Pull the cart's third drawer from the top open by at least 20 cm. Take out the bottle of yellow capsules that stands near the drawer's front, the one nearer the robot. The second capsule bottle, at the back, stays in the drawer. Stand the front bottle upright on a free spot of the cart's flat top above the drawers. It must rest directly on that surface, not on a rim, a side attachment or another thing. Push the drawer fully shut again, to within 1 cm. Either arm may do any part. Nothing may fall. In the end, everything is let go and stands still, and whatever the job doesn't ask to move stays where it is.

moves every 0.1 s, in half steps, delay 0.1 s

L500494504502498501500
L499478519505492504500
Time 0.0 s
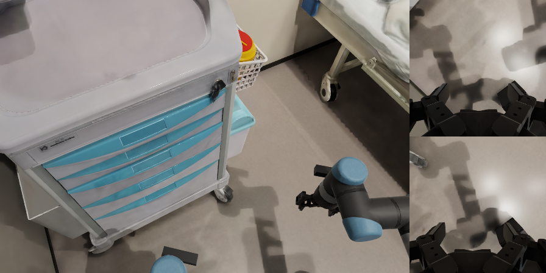C557 R591749337500600500598500479085 L481750279499600502598501478085

L497454540511486511500
L494430560518478514500
L496408576525472517500
L500390589532464516500
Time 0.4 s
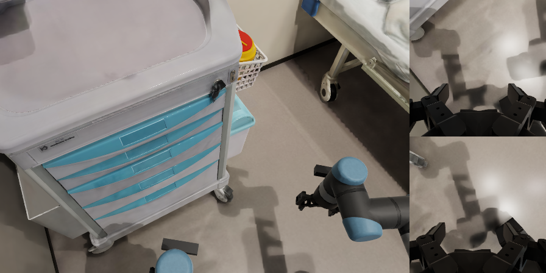C557 R591749337500600500598500479085 L480741287492599509599509488085

L505372593537460515500
L511362593541458511500
L515356589544458508500
L520356582547458502500
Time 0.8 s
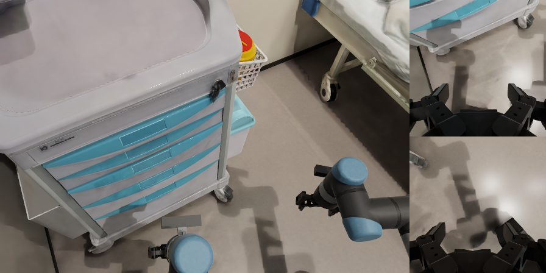C557 R591749337500600500598500479085 L481717303479593529597517516085

L523362570544462499500
L523374559541466495500
L522394546535472493500
L517418533528478494500
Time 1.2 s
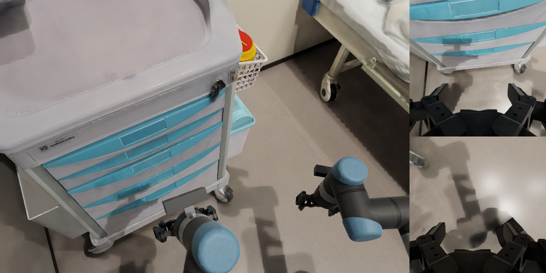C557 R591749337500600500598500479085 L485692316471583548590507542085

L511450520517488496500
L504480510507494499500
L503498503
hold
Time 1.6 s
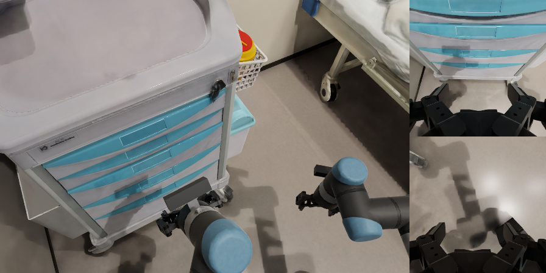C557 R591749337500600500598500479085 L486683319469578554587500550085

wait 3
R499500502
R496502509504500500500
R490504518510498498500
R484508528515498495500
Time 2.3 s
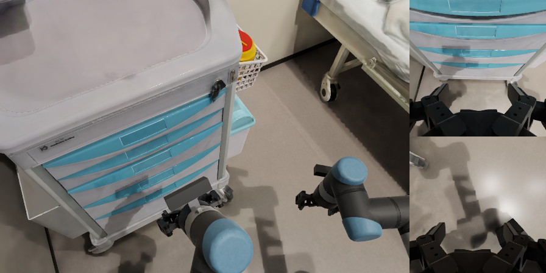C557 R591749338500600501598501479085 L487683319469578554587500550085

R477510534518496494500
R471512540522498494500
R463510543526496494500
R455508546530498495500
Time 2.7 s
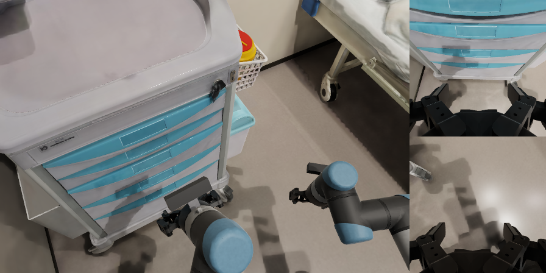C557 R586750345503599514598500481085 L487684319469578554587500550085

R446506547534496497500
R439502544537498500500
R432498539538498503500
R424492531541498506500
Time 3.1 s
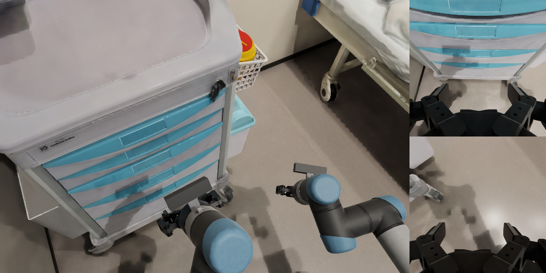C557 R576750353503593536599503483085 L487684319469578554587500550085

R420488521542498509500
R416484510542498513500
R418480500541498517500
R418476490539498521500
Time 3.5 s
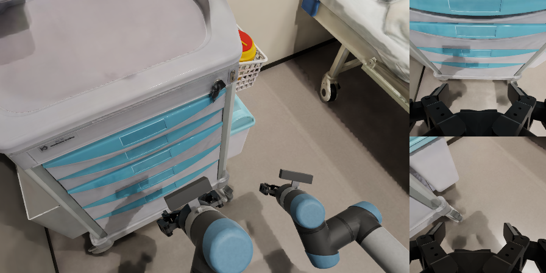C557 R562747357497581559598514486085 L487684319469578554587500550085

R422474479538500524500
R424472469534500527500
R433472459532498528500
R441470454529498529500
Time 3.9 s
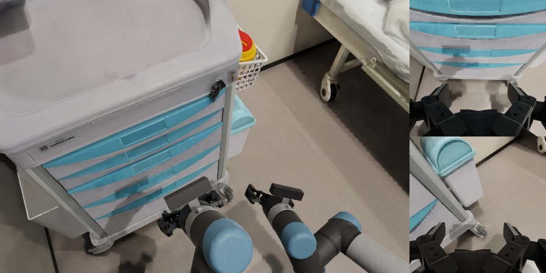C557 R547741353485563576595532492085 L487684319469578554587500550085

R450472449526498530500
R459474448523498529500
R468478448519498527500
R475480451515498526500
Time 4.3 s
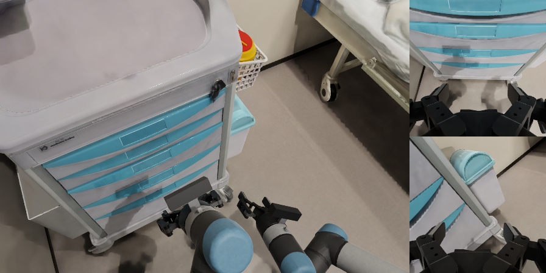C557 R538735345474545585587550501085 L487684319469578554587500550085

R482484456514498523500
R487488464510498517500
R492494473507500514500
R496498483503500508500
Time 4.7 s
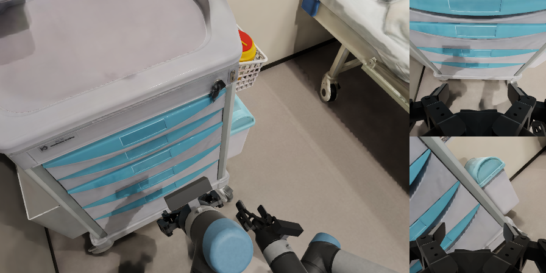C557 R535731337467533588579561506085 L487684319469578554587500550085

R499504491
R501504498
R501504498
R500504500
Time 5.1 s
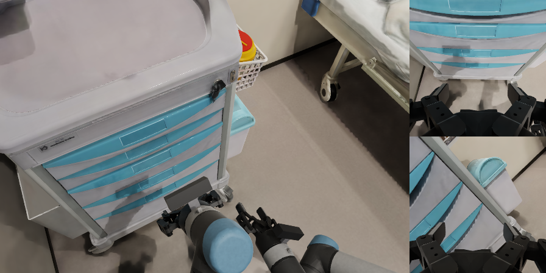C557 R534731336466532589577563507085 L487684319469578554587500550085

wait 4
R495496502501500503500
R476480512503498508500
R447458523508498518500
R418436535512496529500
R395422543516496539500
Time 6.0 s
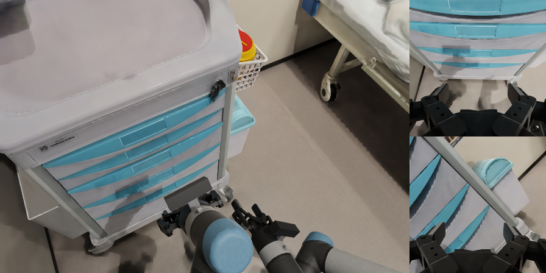C557 R529727338463527589573568510085 L487684319469578554587500550085

R381416548519494547500
R370420548522492552500
R365428544522490557500
R365442537521488559500
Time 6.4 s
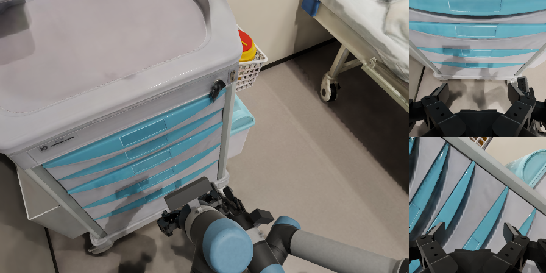C557 R504711348455500589545586523085 L487684319469578554587500550085

R373460530523486559500
R383482521523484559500
R398500510524484558500
R413518501521484554500
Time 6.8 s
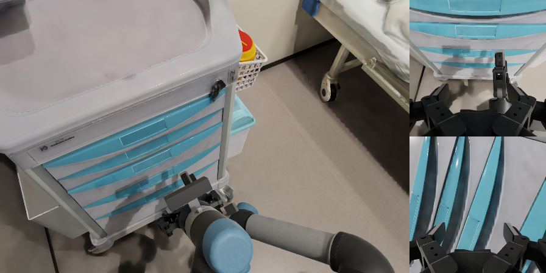C557 R485706352452473584513592537085 L487684319469578554587500550085

R431532493519486549500
R446540489517486542500
R460542486514488534500
R473536487511490526500
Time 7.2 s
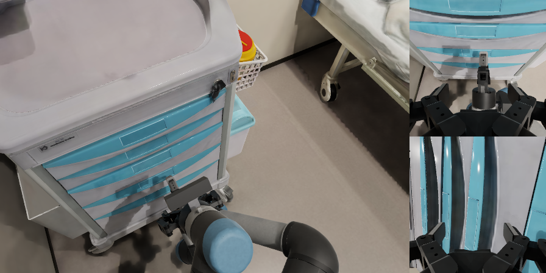C557 R473711351457450575483586547085 L487684319469578554587500550085

R484524491506494518500
R493512495503498508500
R496504498
hold
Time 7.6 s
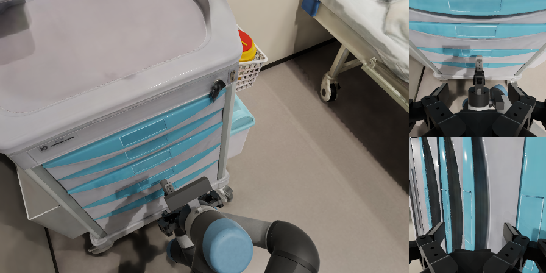C557 R471715350460443572473582550085 L487684319469578554587500550085

hold
hold
R494496504500500500460
R491490507500500500460
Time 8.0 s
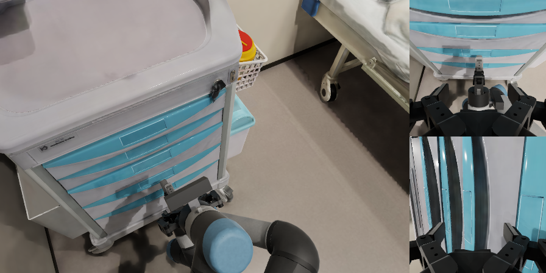C557 R471715350460443572473582550084 L487684319469578554587500550085

R488484514500500500460
R486482518500500500464
R484478522500500500480
R483478521500500500489
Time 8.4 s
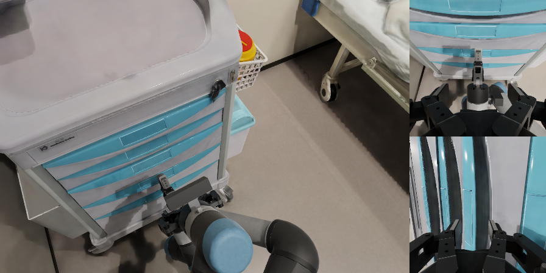C557 R468712352460443572473582550037 L487684319469578554587500550085

R484478522
R484480522
R484478522
R485480520
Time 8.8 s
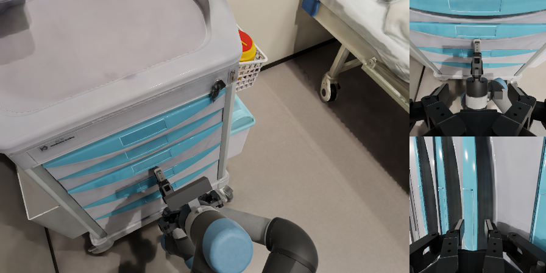C557 R465708356460443572473582550031 L487684319469578554587500550085

R489486517
R492490514
R495494511
R495494511
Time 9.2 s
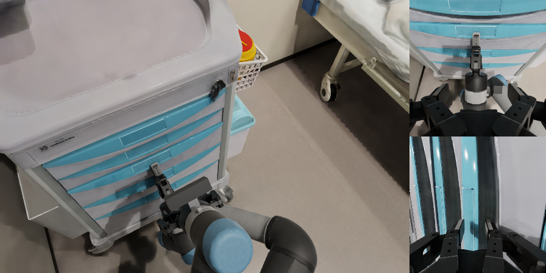C557 R463706358460443572473582550031 L487684319469578554587500550085

R497496507
R498498506
R501500503500502500469
R501500503500502500469
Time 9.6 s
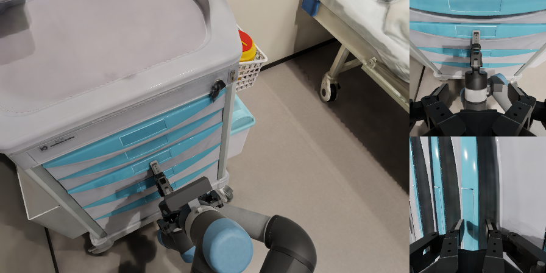C557 R463705359460443572473582550031 L487684319469578554587500550085

R501498503500502500470
R499498502500500500481
R506498492500500500481
R511498479500500500481
R517498470
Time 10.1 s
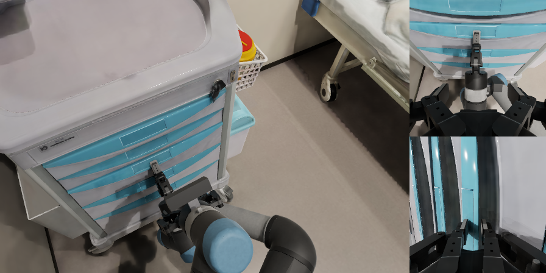C557 R463705358460443572473582550019 L487684319469578554587500550085

R517498470
R517498470
R517498468
R518498466
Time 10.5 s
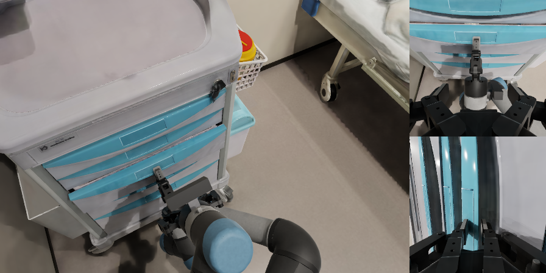C557 R466705354460443572473582550019 L487684319469578554587500550085

R518498466
R514498476
R514498476
R515498474
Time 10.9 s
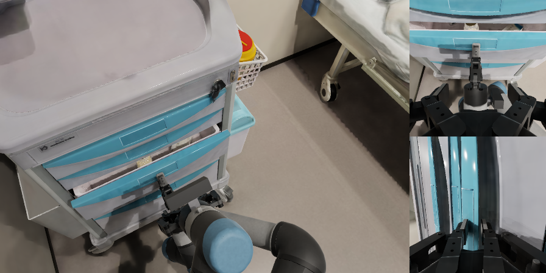C557 R469705349460443572473582550019 L487684319469578554587500550085

R517498468
R517498468
R518498466
R518498466
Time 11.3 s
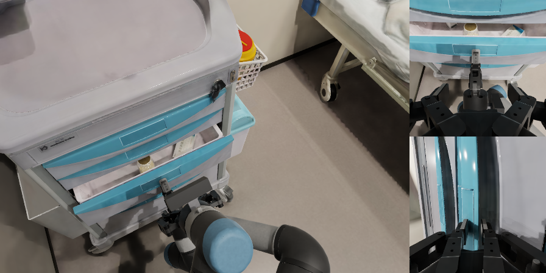C557 R471705344460443572473582550019 L487684319469578554587500550085

R518498466
R517498468
R514498476
R514498476
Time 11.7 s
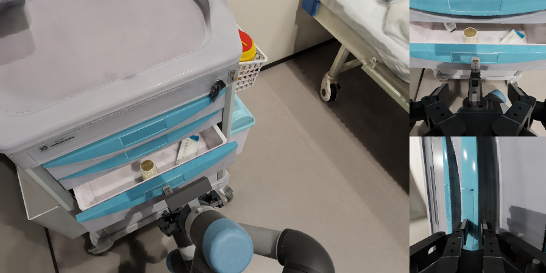C557 R474705339460443572473582550019 L487684319469578554587500550085

R516498472
R518498466
R518498466
R518498466
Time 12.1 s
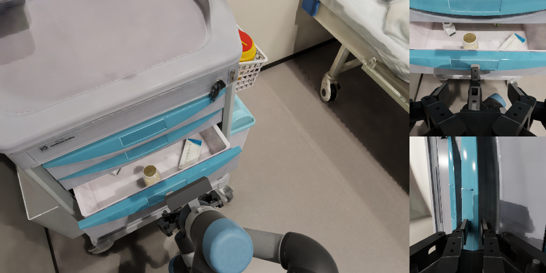C557 R476705334460443572473582550019 L487684319469578554587500550085

R518498466
R518498466
R517498468
R514498476
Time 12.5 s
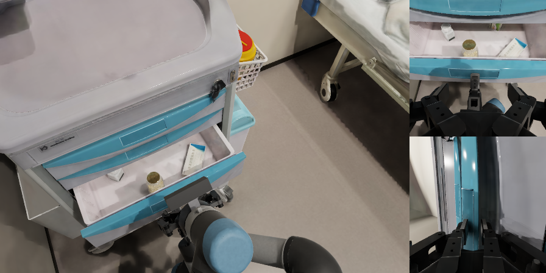C557 R479705329460443572473582550019 L487684319469578554587500550085

R514498476
R516498472
R518498466
R517498468
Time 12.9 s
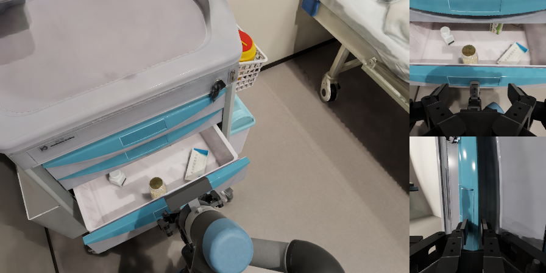C557 R482705324460443572473582550019 L487684319469578554587500550085

R516498472
R515498474
R513498475
R512498477
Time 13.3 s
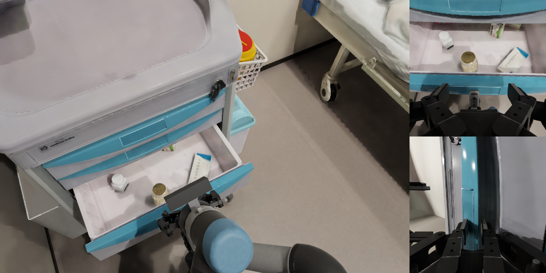C557 R484705320460443572473582550019 L487684319469578554587500550085

R510498480
R510498480
R510498482
R510498482
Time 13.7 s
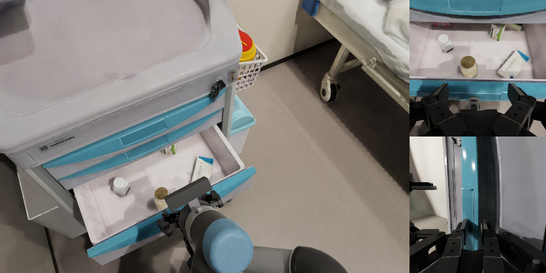C557 R486705318461443572473582550019 L487684319469578554587500550085

R507498488
R506498490
R506498490
R507498488
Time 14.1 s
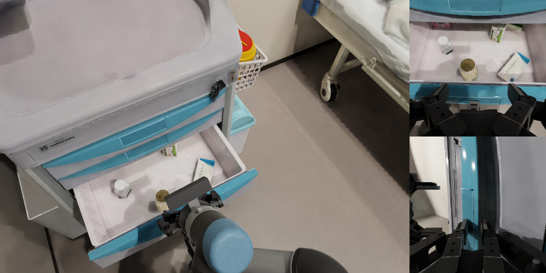C557 R486705316460443572473582550019 L487684319469578554587500550085

R507498488
R506498490
R506498490
R506498490
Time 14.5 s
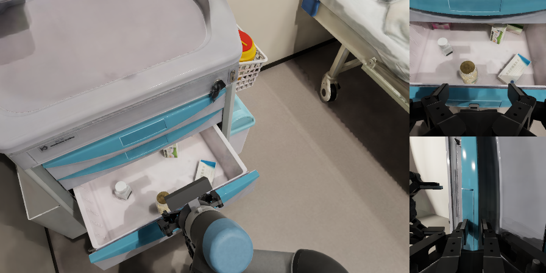C557 R487705315460443572473582550019 L487684319469578554587500550085

R506498490
R506498492
R506498492
R504498491
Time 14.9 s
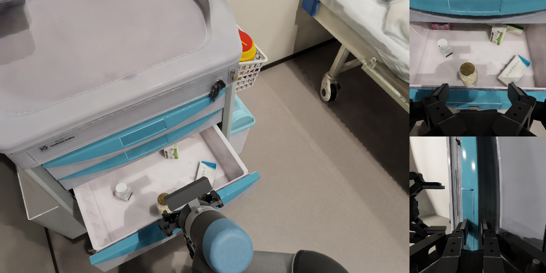C557 R488705314460443572473582550019 L487684319469578554587500550085

R506498492
R506498492
R506498492
R504498491
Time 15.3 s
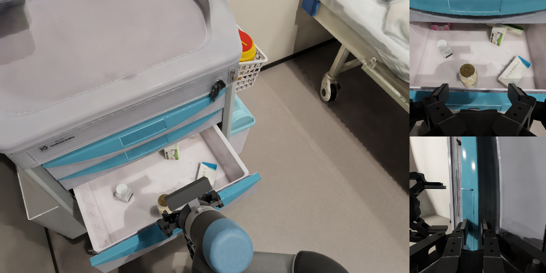C557 R488705313460443572473582550019 L487684319469578554587500550085

R506498492
R506498492
R503498493
R502498494
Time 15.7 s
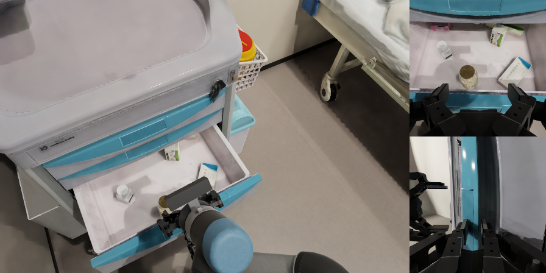C557 R489705312460443572473582550019 L487684319469578554587500550085

R502498496
R502498496
R502498496
R502498496
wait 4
L493508506493500497500
L480526518477502493500
L459548531458504482500
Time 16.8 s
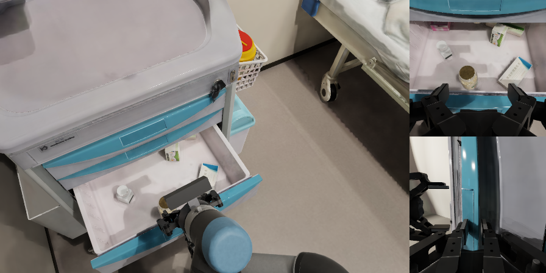C557 R489705312460443572473582550019 L486685320470580552587501550085

L443562537448504474500
L436560534452502469500
L450544522469500476500
L473520508486500488500
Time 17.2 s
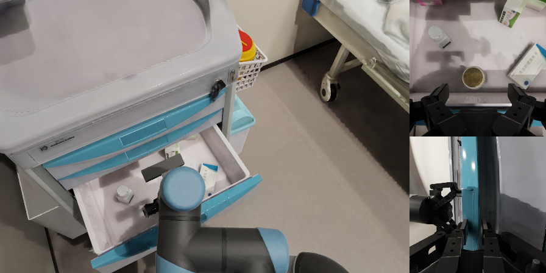C557 R489705312460443572473582550019 L477695326484595527588501547085

L493504501
hold
hold
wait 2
L497504501500498500485
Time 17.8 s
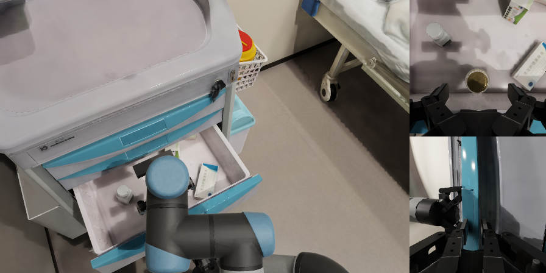C557 R489705312460443572473582550019 L475696326487597523588500547085

L497508503500498500485
L495514507500500500485
L494520510
L494524508
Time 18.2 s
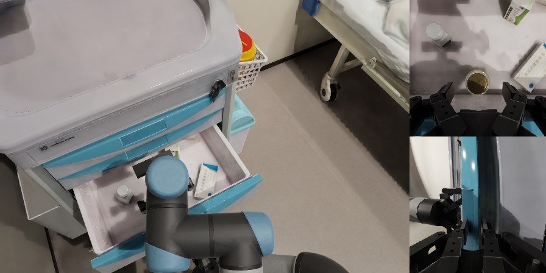C557 R489705312460443572473582550019 L475698327487596523588500547070

L496526505
L497526501
L498526499
L499522497
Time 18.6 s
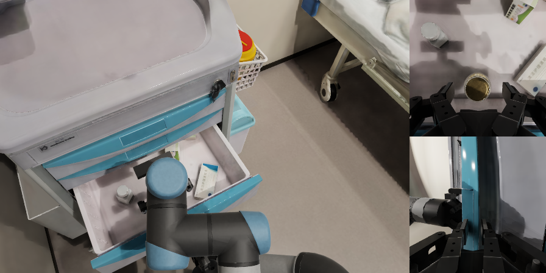C557 R489705312460443572473582550019 L474702328487597523588500547070

L499520497
L499514497
L499510497
L499504497
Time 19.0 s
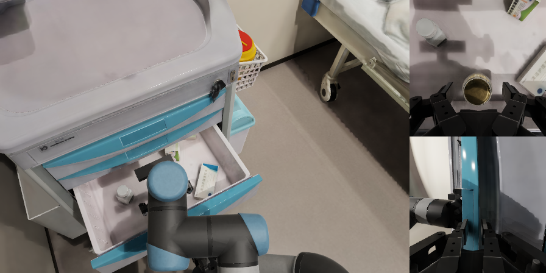C557 R489705312460443572473582550019 L474705328487597523588500547070

hold
R501498498502500501514 L499500497500498500460
R501498498502500501514 L500500496500498500460
R502500496500500500514 L499500497500500500460
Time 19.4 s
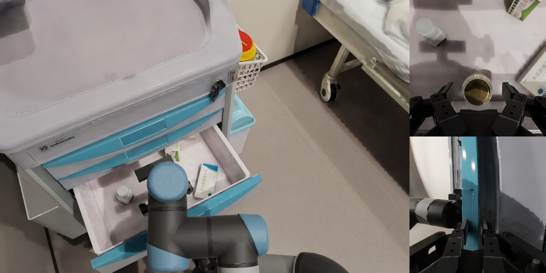C557 R489705311461443572473582550023 L474706328487597523588500548062

R502502496500500500507 L501500498500500500460
R505508493 L500502500500500500460
R508510492 L500502500500500500460
R508516486 L500500500500500500460
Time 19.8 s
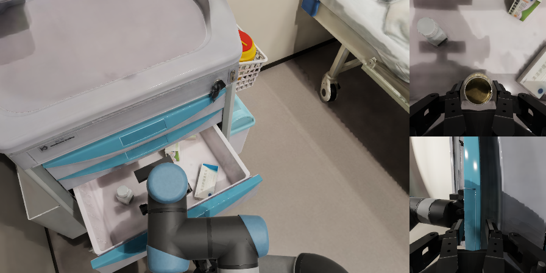C557 R490705310460442572473582551033 L474705328487596523588500548040

R508518486 L500498500
R509518484499500497500 L500490500
R509516489500502494500 L500482500
R508508490502504486500 L500476500
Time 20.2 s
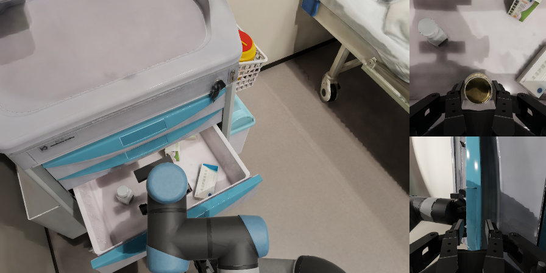C557 R491707307460443572473582551033 L474704328487596523588500548039

R509498495504506480500 L501476503
R507488499505508472500 L501474503
R506480502507508468500 L501474503
R505476504508510464500 L501474503
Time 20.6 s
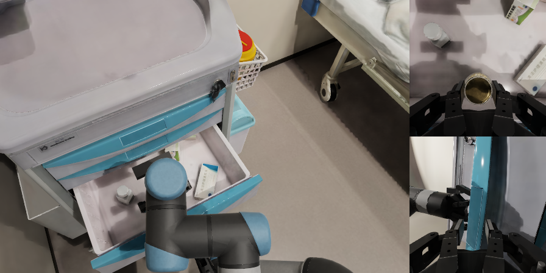C557 R492707306455447572486583553033 L474700327487596523588500548039

R505476504509510463500 L501476503
R505476504509510463500 L503476503
R507476505509510463500 L505476504
R507476505508510464500 L510476506500498500490
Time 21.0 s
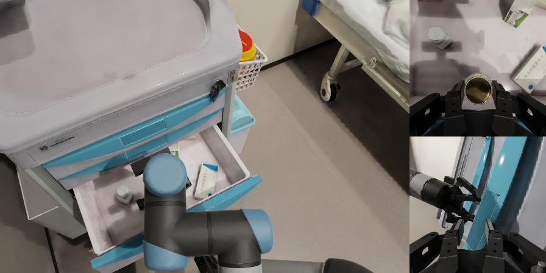C557 R493702306447454572509581558033 L474695327487596523588500548039

R507476505509510463500 L512478507
R505476504509510463500 L514478508500496500490
R507476505509510463500 L514478508
R506476507508510464500 L517478507500496500490
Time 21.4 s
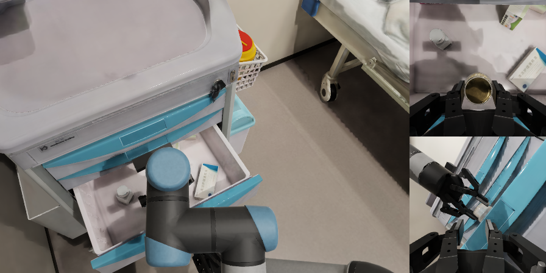C557 R493697306442464572530573561033 L476691328487596523587500549039

R506476507508510464500 L517478507499496502490
R505478509508510464540 L515478506
R504480510508510464540 L514478508500496500490
R503480514507510468540 L514478508500496500490
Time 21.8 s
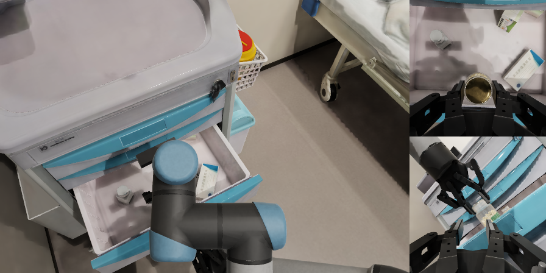C557 R494693306438473574549561563041 L478687329486596523586500551039

R501480518506510470531 L516478509
R500480522508510471518 L517478507498496499490
R500480522508508471506 L515480506
R500478522508508471500 L515478506500496500490
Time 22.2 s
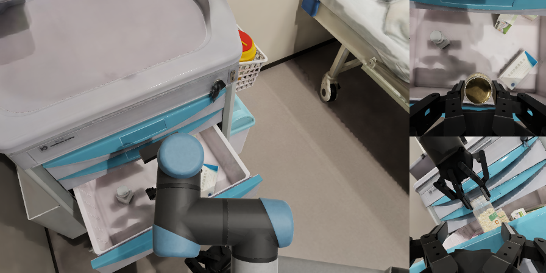C557 R494690308438482576563547562078 L481683329486596522585500553039

R500478522506508470500 L514480508
R500478522508510471500 L516478504500496500490
R500478522508510471500 L514480502
R500478522507508473500 L513480495
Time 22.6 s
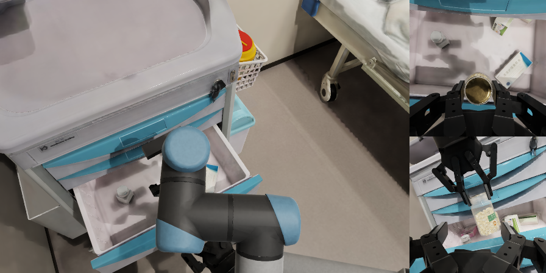C557 R493686311439491579573531561078 L483679330486596522584500555039

R500478522505508472500 L512482492
R499478523507508473500 L511482489
R500476522508510471500 L510480487
R500478520507508473500 L510480487
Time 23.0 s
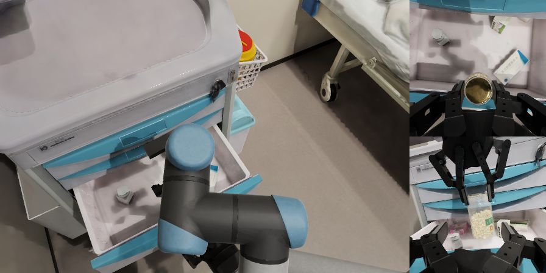C557 R493683314441499581580515558078 L485676328486597522584500555039

R501480518506508476500 L510478487
R500486515504504484500 L508482490
R502488512505504489500 L506486492
R501494507 L503494497
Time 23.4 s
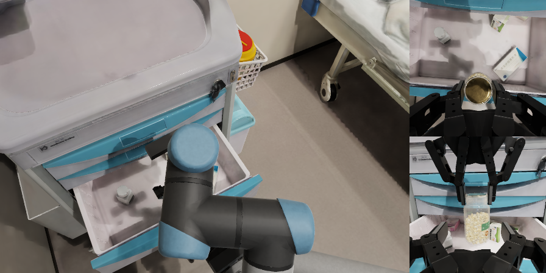C557 R492680316444504583583501556078 L486673326486597522584500555039

R502496505 L503496499
R500498504 L503496499
R500498504
R500500504
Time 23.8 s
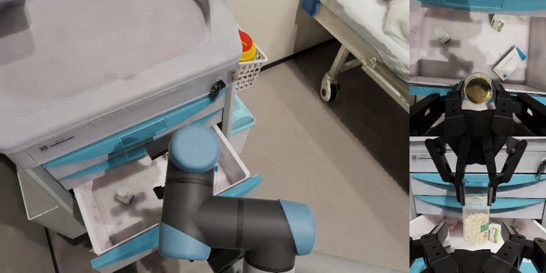C557 R492679317445504583583500555078 L486672326486597522584500555039

R500502504
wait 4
R495502507
R493502512
R489504517
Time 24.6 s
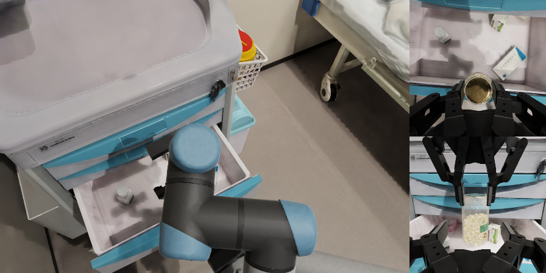C557 R492679318445504584584499555078 L486672326486597522584500555039

R489502517
R488502519
R488502519
R487502521500500500490
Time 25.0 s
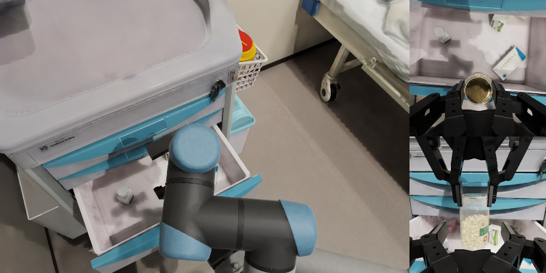C557 R490680321445504584584499555078 L486672326486597522584500555039

R486502518500500500490
R486500518499500502491
R486500518
R487498516
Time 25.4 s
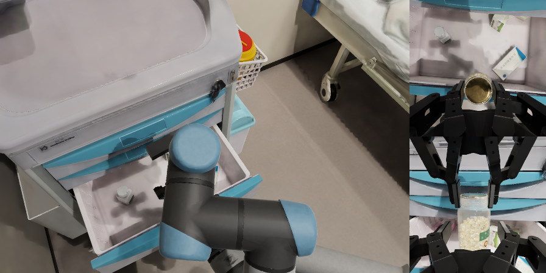C557 R488681325446504584584500555068 L486672326486597522584500555039

R490498513
R492500510
R492500508
R494500504
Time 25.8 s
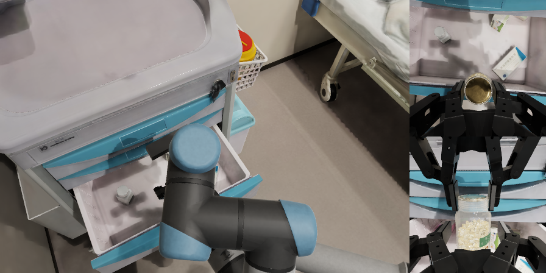C557 R486681327446504584584500554068 L486672326486597522584500555039

R497498501
R497498501500498500460
R497498501500498500460
R499498502500500500460
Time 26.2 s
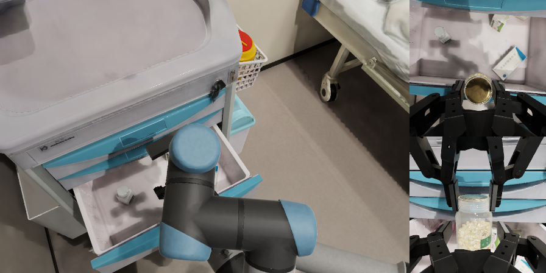C557 R486681327445504584584500555059 L486672326486597522584500555039

R502498501500500500460
R502498501500500500460
R500498500500500500460
R500498500500500500460 L498500499500500500533
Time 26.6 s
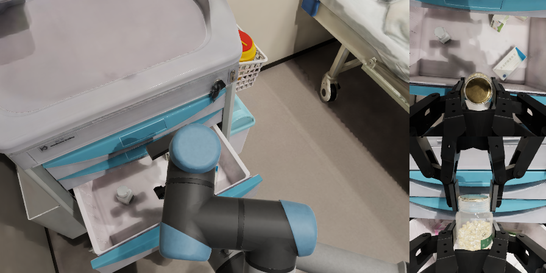C557 R486681328445504583583500555046 L486672326486596522584500555039

L498500499500500500533
L500500500500500500533
L500500500500500500527
L500492500500500500515
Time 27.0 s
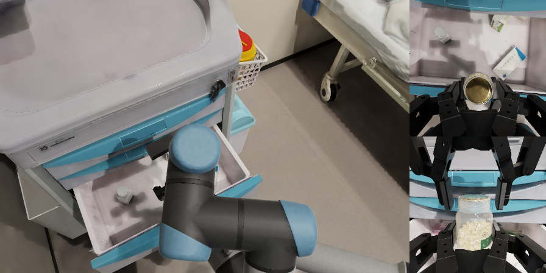C557 R486680328445504583583500555046 L486672326486596522584500555062

L499486502
R500498500 L499482502
L499486502
L499488502
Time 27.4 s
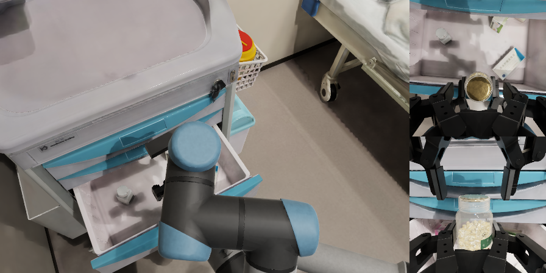C557 R486680328445504583583500555046 L486669325486596522584500555072

R500498500 L500490504
R500498500 L500492504
R500496500 L500494504
R500496500 L500494504
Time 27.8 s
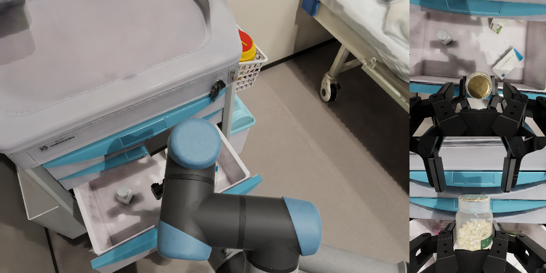C557 R486680328445504583583500555046 L486667325486596522584500555072

R500496500 L500494504
R500496500 L500496504
L500496504
L500498506
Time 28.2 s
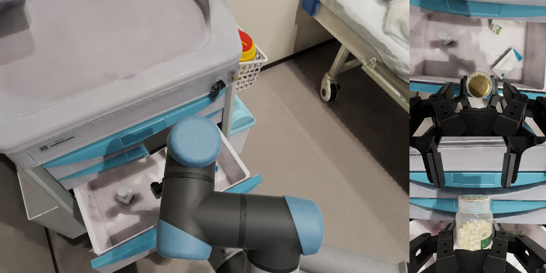C557 R486680328445504583583500555046 L486665325486596522584500555072

R500498500 L500498504
L500500504
R500496500 L500498504
L500498506
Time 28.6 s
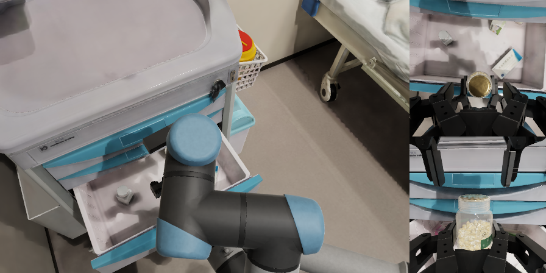C557 R486679328445504583583500555046 L486664325486596522584500555072

L500498504
L500498504
R500498500 L500498504
L500498506
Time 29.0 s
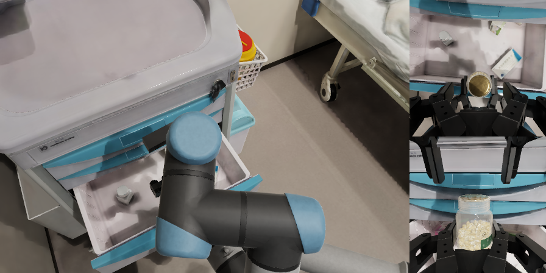C557 R486679328445504583583500555046 L486663325486596522584500555072

R500498500 L500498504
R500498500 L500498504
L500500504
L500504506
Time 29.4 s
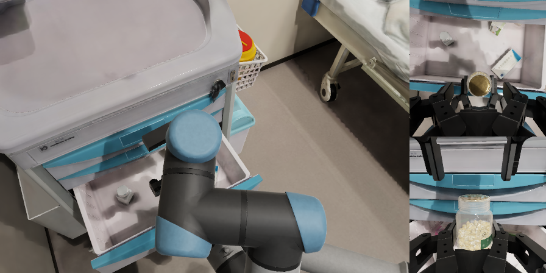C557 R486679328445504583583500555046 L486662325486596522584500555072

L500504504
L500504504
L500504504
L500504504
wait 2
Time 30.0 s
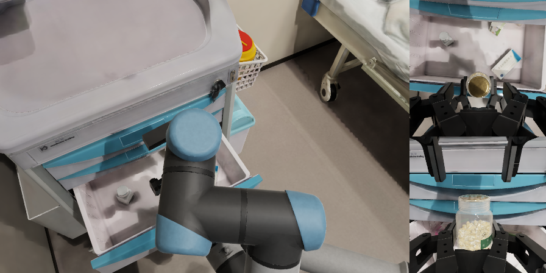C557 R486679328445504583583500555046 L486662326486596522584500555072

hold
L492498494502502501500
L468490474508508501500
L439480444519514501500
L415474413528522505500
L407474390535524510500
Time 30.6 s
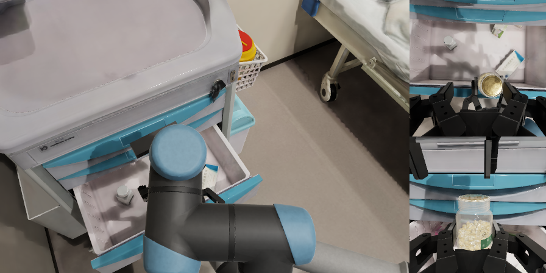C557 R486679328445504583583500555046 L479661320486595529587497550072

L412480379536526517500
L427486379533522520500
L446494395528518522500
L467498428517512516500
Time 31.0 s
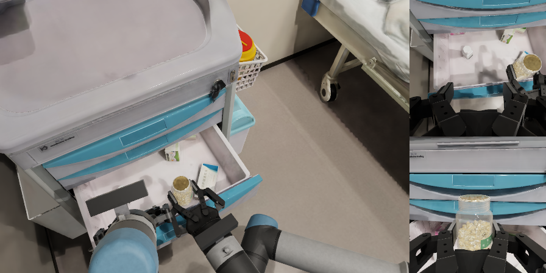C557 R486679328445504583583500555046 L463658298483583552594498534072

L484498465510506508500
L496496488
L500498496
L502498496
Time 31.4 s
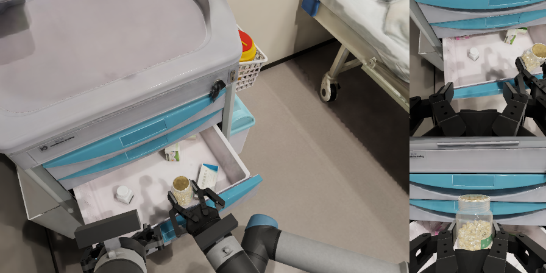C557 R486679328445504583583500555046 L461658294481581556595500532072

hold
L502498496
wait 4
R500494506
R496474524500498500490
R492446551500494500490
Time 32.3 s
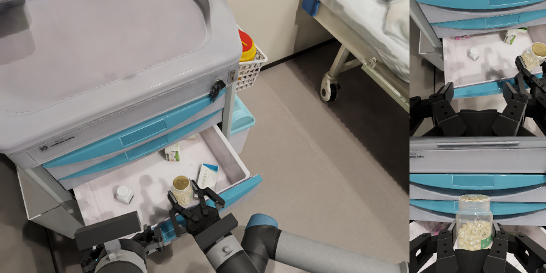C557 R486677329445504583583500555046 L462658293481580556595500532072

R492416577500490500490
R498392594500488500490
R510374606500486500490
R526360608500484500490
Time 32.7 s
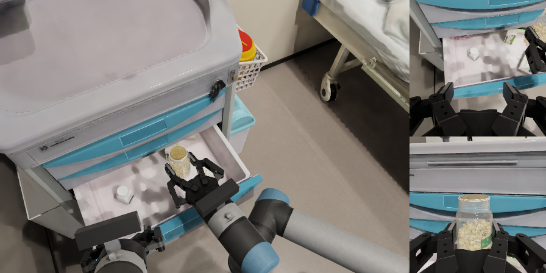C557 R485662342440504580580500560046 L462658293481580556595500532072

R545354601500482500490
R561352588500482500490
R572356571500482500490
R575364553500484500490
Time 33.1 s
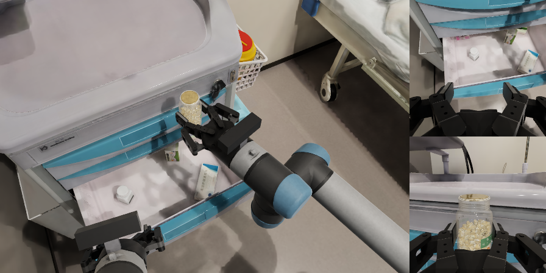C557 R493636360431505573573500569046 L462658293481580556595500532072

R575380533500486500490
R566402519502488501490
R553428509502490501490
R533456503
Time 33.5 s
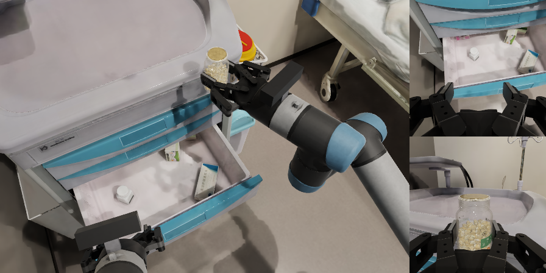C557 R507614366425504566566500575046 L462658293481580556595500532072

R514480502
R502496501
hold
hold
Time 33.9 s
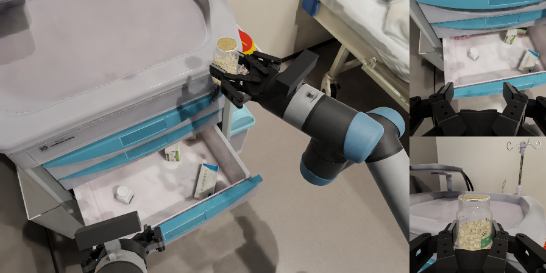C557 R509611366424504565565500576046 L462658293481580556595500532072

R499504502
R499504502
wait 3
L502506501
L512520503502502501500
L524542504504504502500
L537566505506506502500
L545588501507506503500
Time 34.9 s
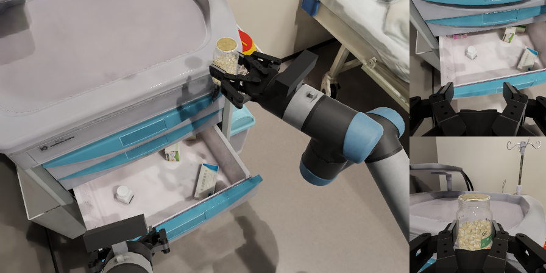C557 R509611366424504565565500576046 L464663294481580558595500530072

L549604501509508504500
L553614498511508505500
L551620497512508503500
L546618493512506503500
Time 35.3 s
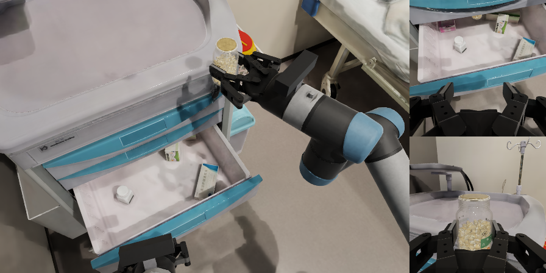C557 R509611366424504565565500576046 L473682294482576563597501526072

L538606492511506500500
L529584493508506501500
L517554496504504500500
L507522499
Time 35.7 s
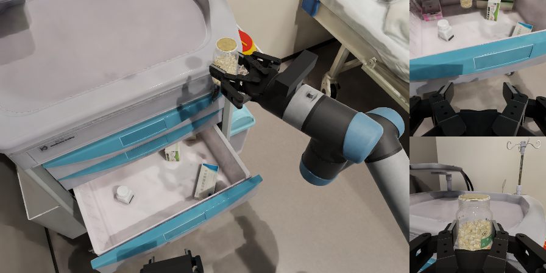C557 R509611366424504565565500576046 L480700293484572568598500522072

hold
hold
hold
hold
L500500506500500500460
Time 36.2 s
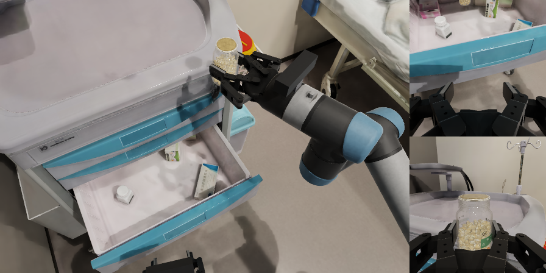C557 R509611366424504565565500576046 L480702292485572568598500522072

L498504510502500501460
R496500505 L498510516502498501460
R494500508 L496512520502498501460
R488500514 L496516526500498500460
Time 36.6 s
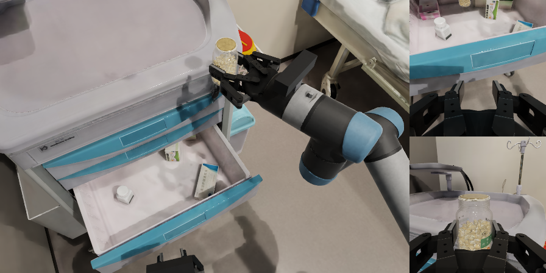C557 R508611367424504565565500576046 L480703294484571569598500522036

R486498518 L495518528500498500469
R482498523 L494520530500498500482
R489496517 L494516519
R489496515 L491510522
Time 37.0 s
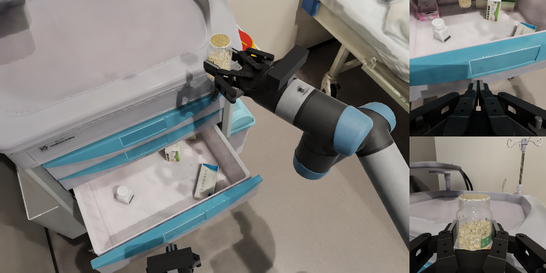C557 R506612370424504565565500576046 L479705299483570569597500523001

R489496517 L488506523
R483496521 L484504532502498501500
R482496523 L485504531
R483496521 L484502532
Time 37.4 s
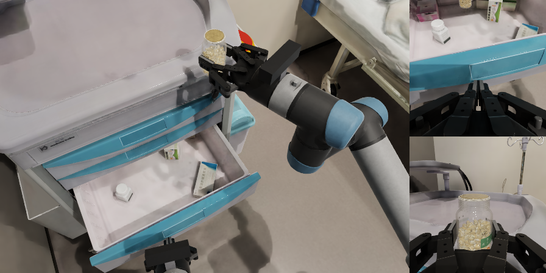C557 R503612374424504565565500576046 L477706304483570570597500524001

R484498524 L484504532
R484498522 L484502532
R484498524 L486502533
R488496512 L491500522
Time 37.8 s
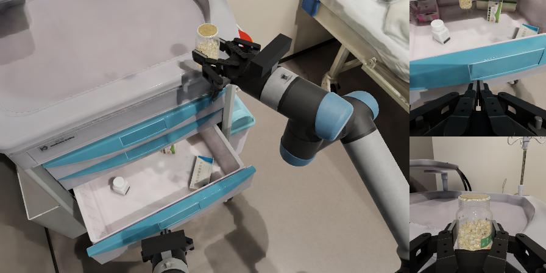C557 R500612378424504565565500576046 L475706309483570570597500524001

R488496514 L491500522
R488496514 L488500523502498501499
R484498524 L484500532
R484498522 L484500532
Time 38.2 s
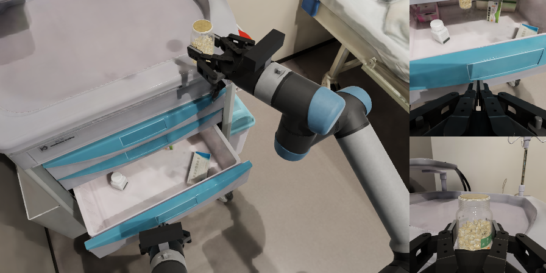C557 R497613382424504565565500576046 L473706314482569570597500525001

R484498524 L484500532
R483498521 L484500532
R482498523 L484500532
R483498521 L484500532502498501499
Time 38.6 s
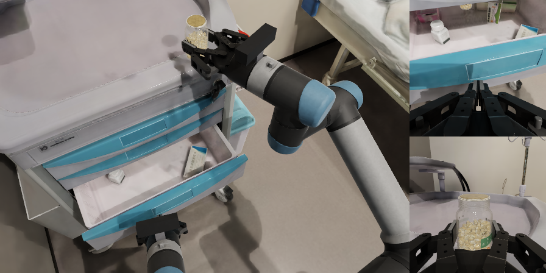C557 R494613386424504565565500576046 L471706318482569570597500525001

R489496515 L489500521
R489498515 L489500521
R487498516 L487500525
R482498523 L483498532
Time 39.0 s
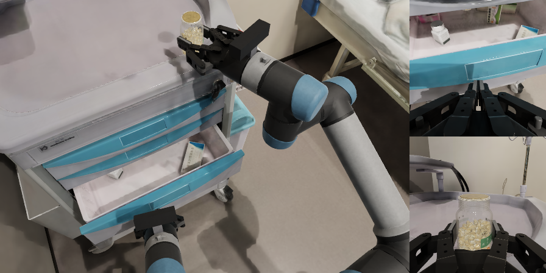C557 R492613389424504565565500576046 L469707322481569570597501526001

R483498521 L484500532
R484498524 L484500532502498501499
R484498522 L484500532
R484498524 L483498532
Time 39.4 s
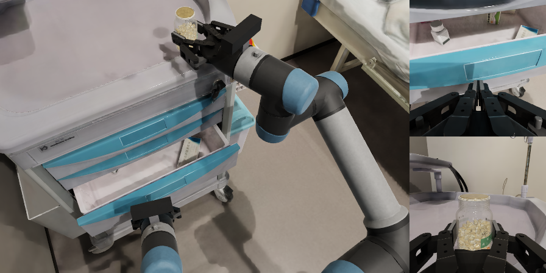C557 R488613393424504565565500576046 L466707328480568570597501526001

R483498521 L483498532
R488498514 L488498523
R490498513 L490498520
R490498513 L490500520
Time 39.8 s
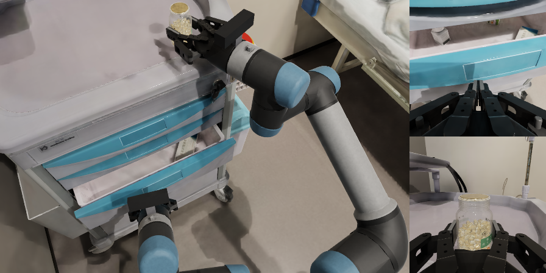C557 R486614397424504565565500576046 L464707333480568570596501526001

R488502514 L486500529503498499499
R488508512 L484500532
R488512512 L484498532
R492508510 L488498523
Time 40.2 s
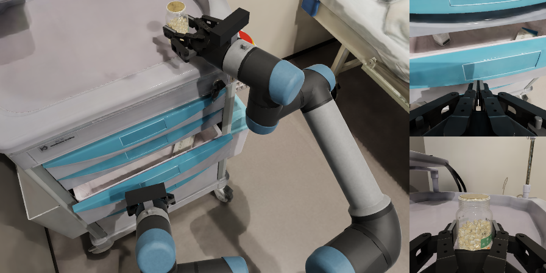C557 R483615400424504565565500576046 L462707337480567571596500527001

R494506504 L488500523
R497504501 L487500527
R497508501 L483500532
L488500523502498501499
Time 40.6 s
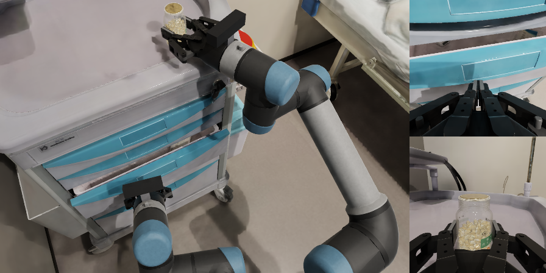C557 R482617401424504565565500576046 L460706341480567571596500527001

L489500521
R503496497 L488500523
R503496497500500500532 L487500527
R503496497500500500532 L487502527
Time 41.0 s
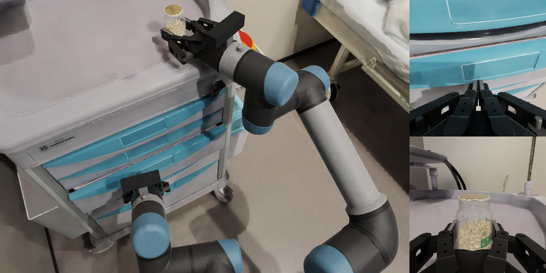C557 R482618401424504565565500576046 L458706345479567571596500528001

R502496496500500500532 L489502521
R501498498500500500524 L490502520
R507496494500500500511 L492500514
R512494492 L493500512
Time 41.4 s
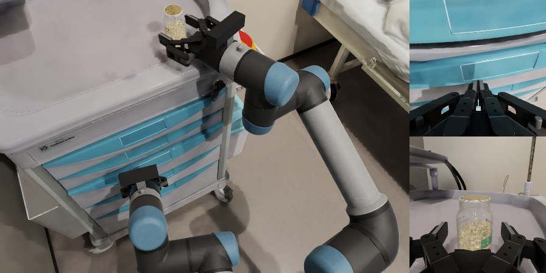C557 R482617401424504565565500576078 L456706349479567571596500528001

R516492487 L495500507
R517490485 L497500503
R520488482 L501496492
R522484483 L507490483
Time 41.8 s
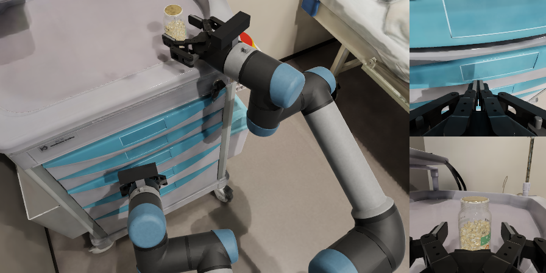C557 R485616398424504565565500576078 L456706350479567571596500528001

R522484483 L512486477
R514490488 L509490484
R514490488 L509490484500500500540
R515488489 L510488480500500500540
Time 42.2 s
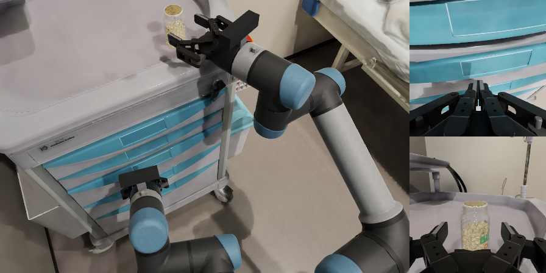C557 R488613396424504565565500576078 L457704347479567572596500528001

R520482484 L513482475500500500540
R520482484 L513482473500500500540
R520482482 L513482475500500500540
R520484482 L515482474500500500540
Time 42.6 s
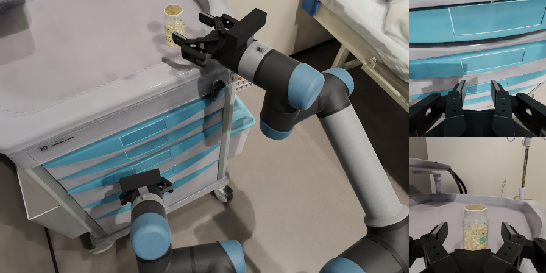C557 R492610393424504565565500576078 L460701342479566572596500528049

R516488487 L511486479500500500536
R513490490 L510488482500500500525
R512490492 L509490484498500499513
R509494493 L506494490
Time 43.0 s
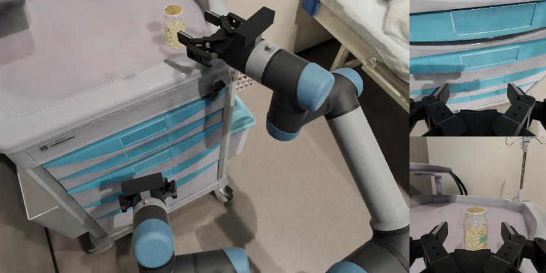C557 R494608391424504565565500576078 L461698339479566572596500528084

R505498498 L502496494
L501498498
hold
hold
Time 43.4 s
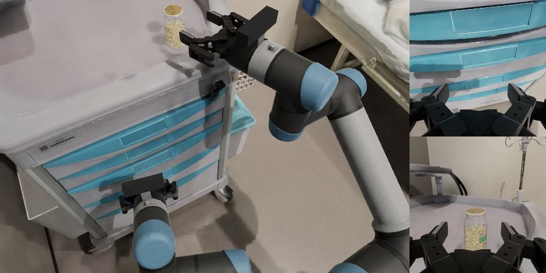C557 R495607390424504565565500576078 L462698338479567571596500528085

hold
hold
hold
hold
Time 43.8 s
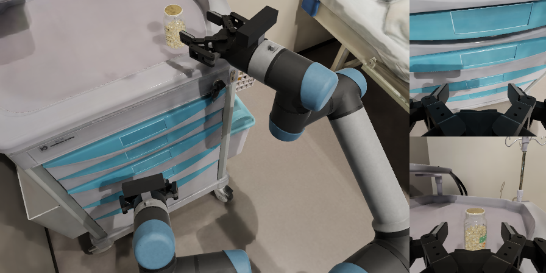C557 R495607390424504565565500576078 L462698338479567571596500528085

hold
hold
hold
hold
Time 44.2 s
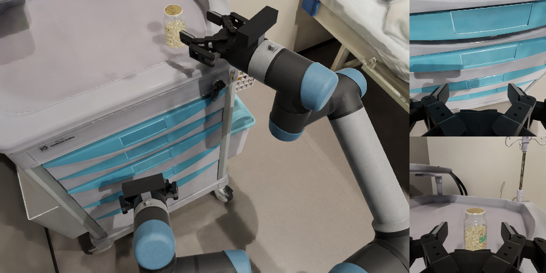C557 R495607390424504565565500576078 L462698338479567571596500528085

hold
hold
hold
hold
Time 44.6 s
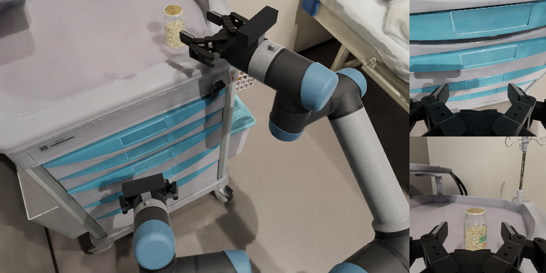C557 R495607390424504565565500576078 L462698338479567571596500528085

done
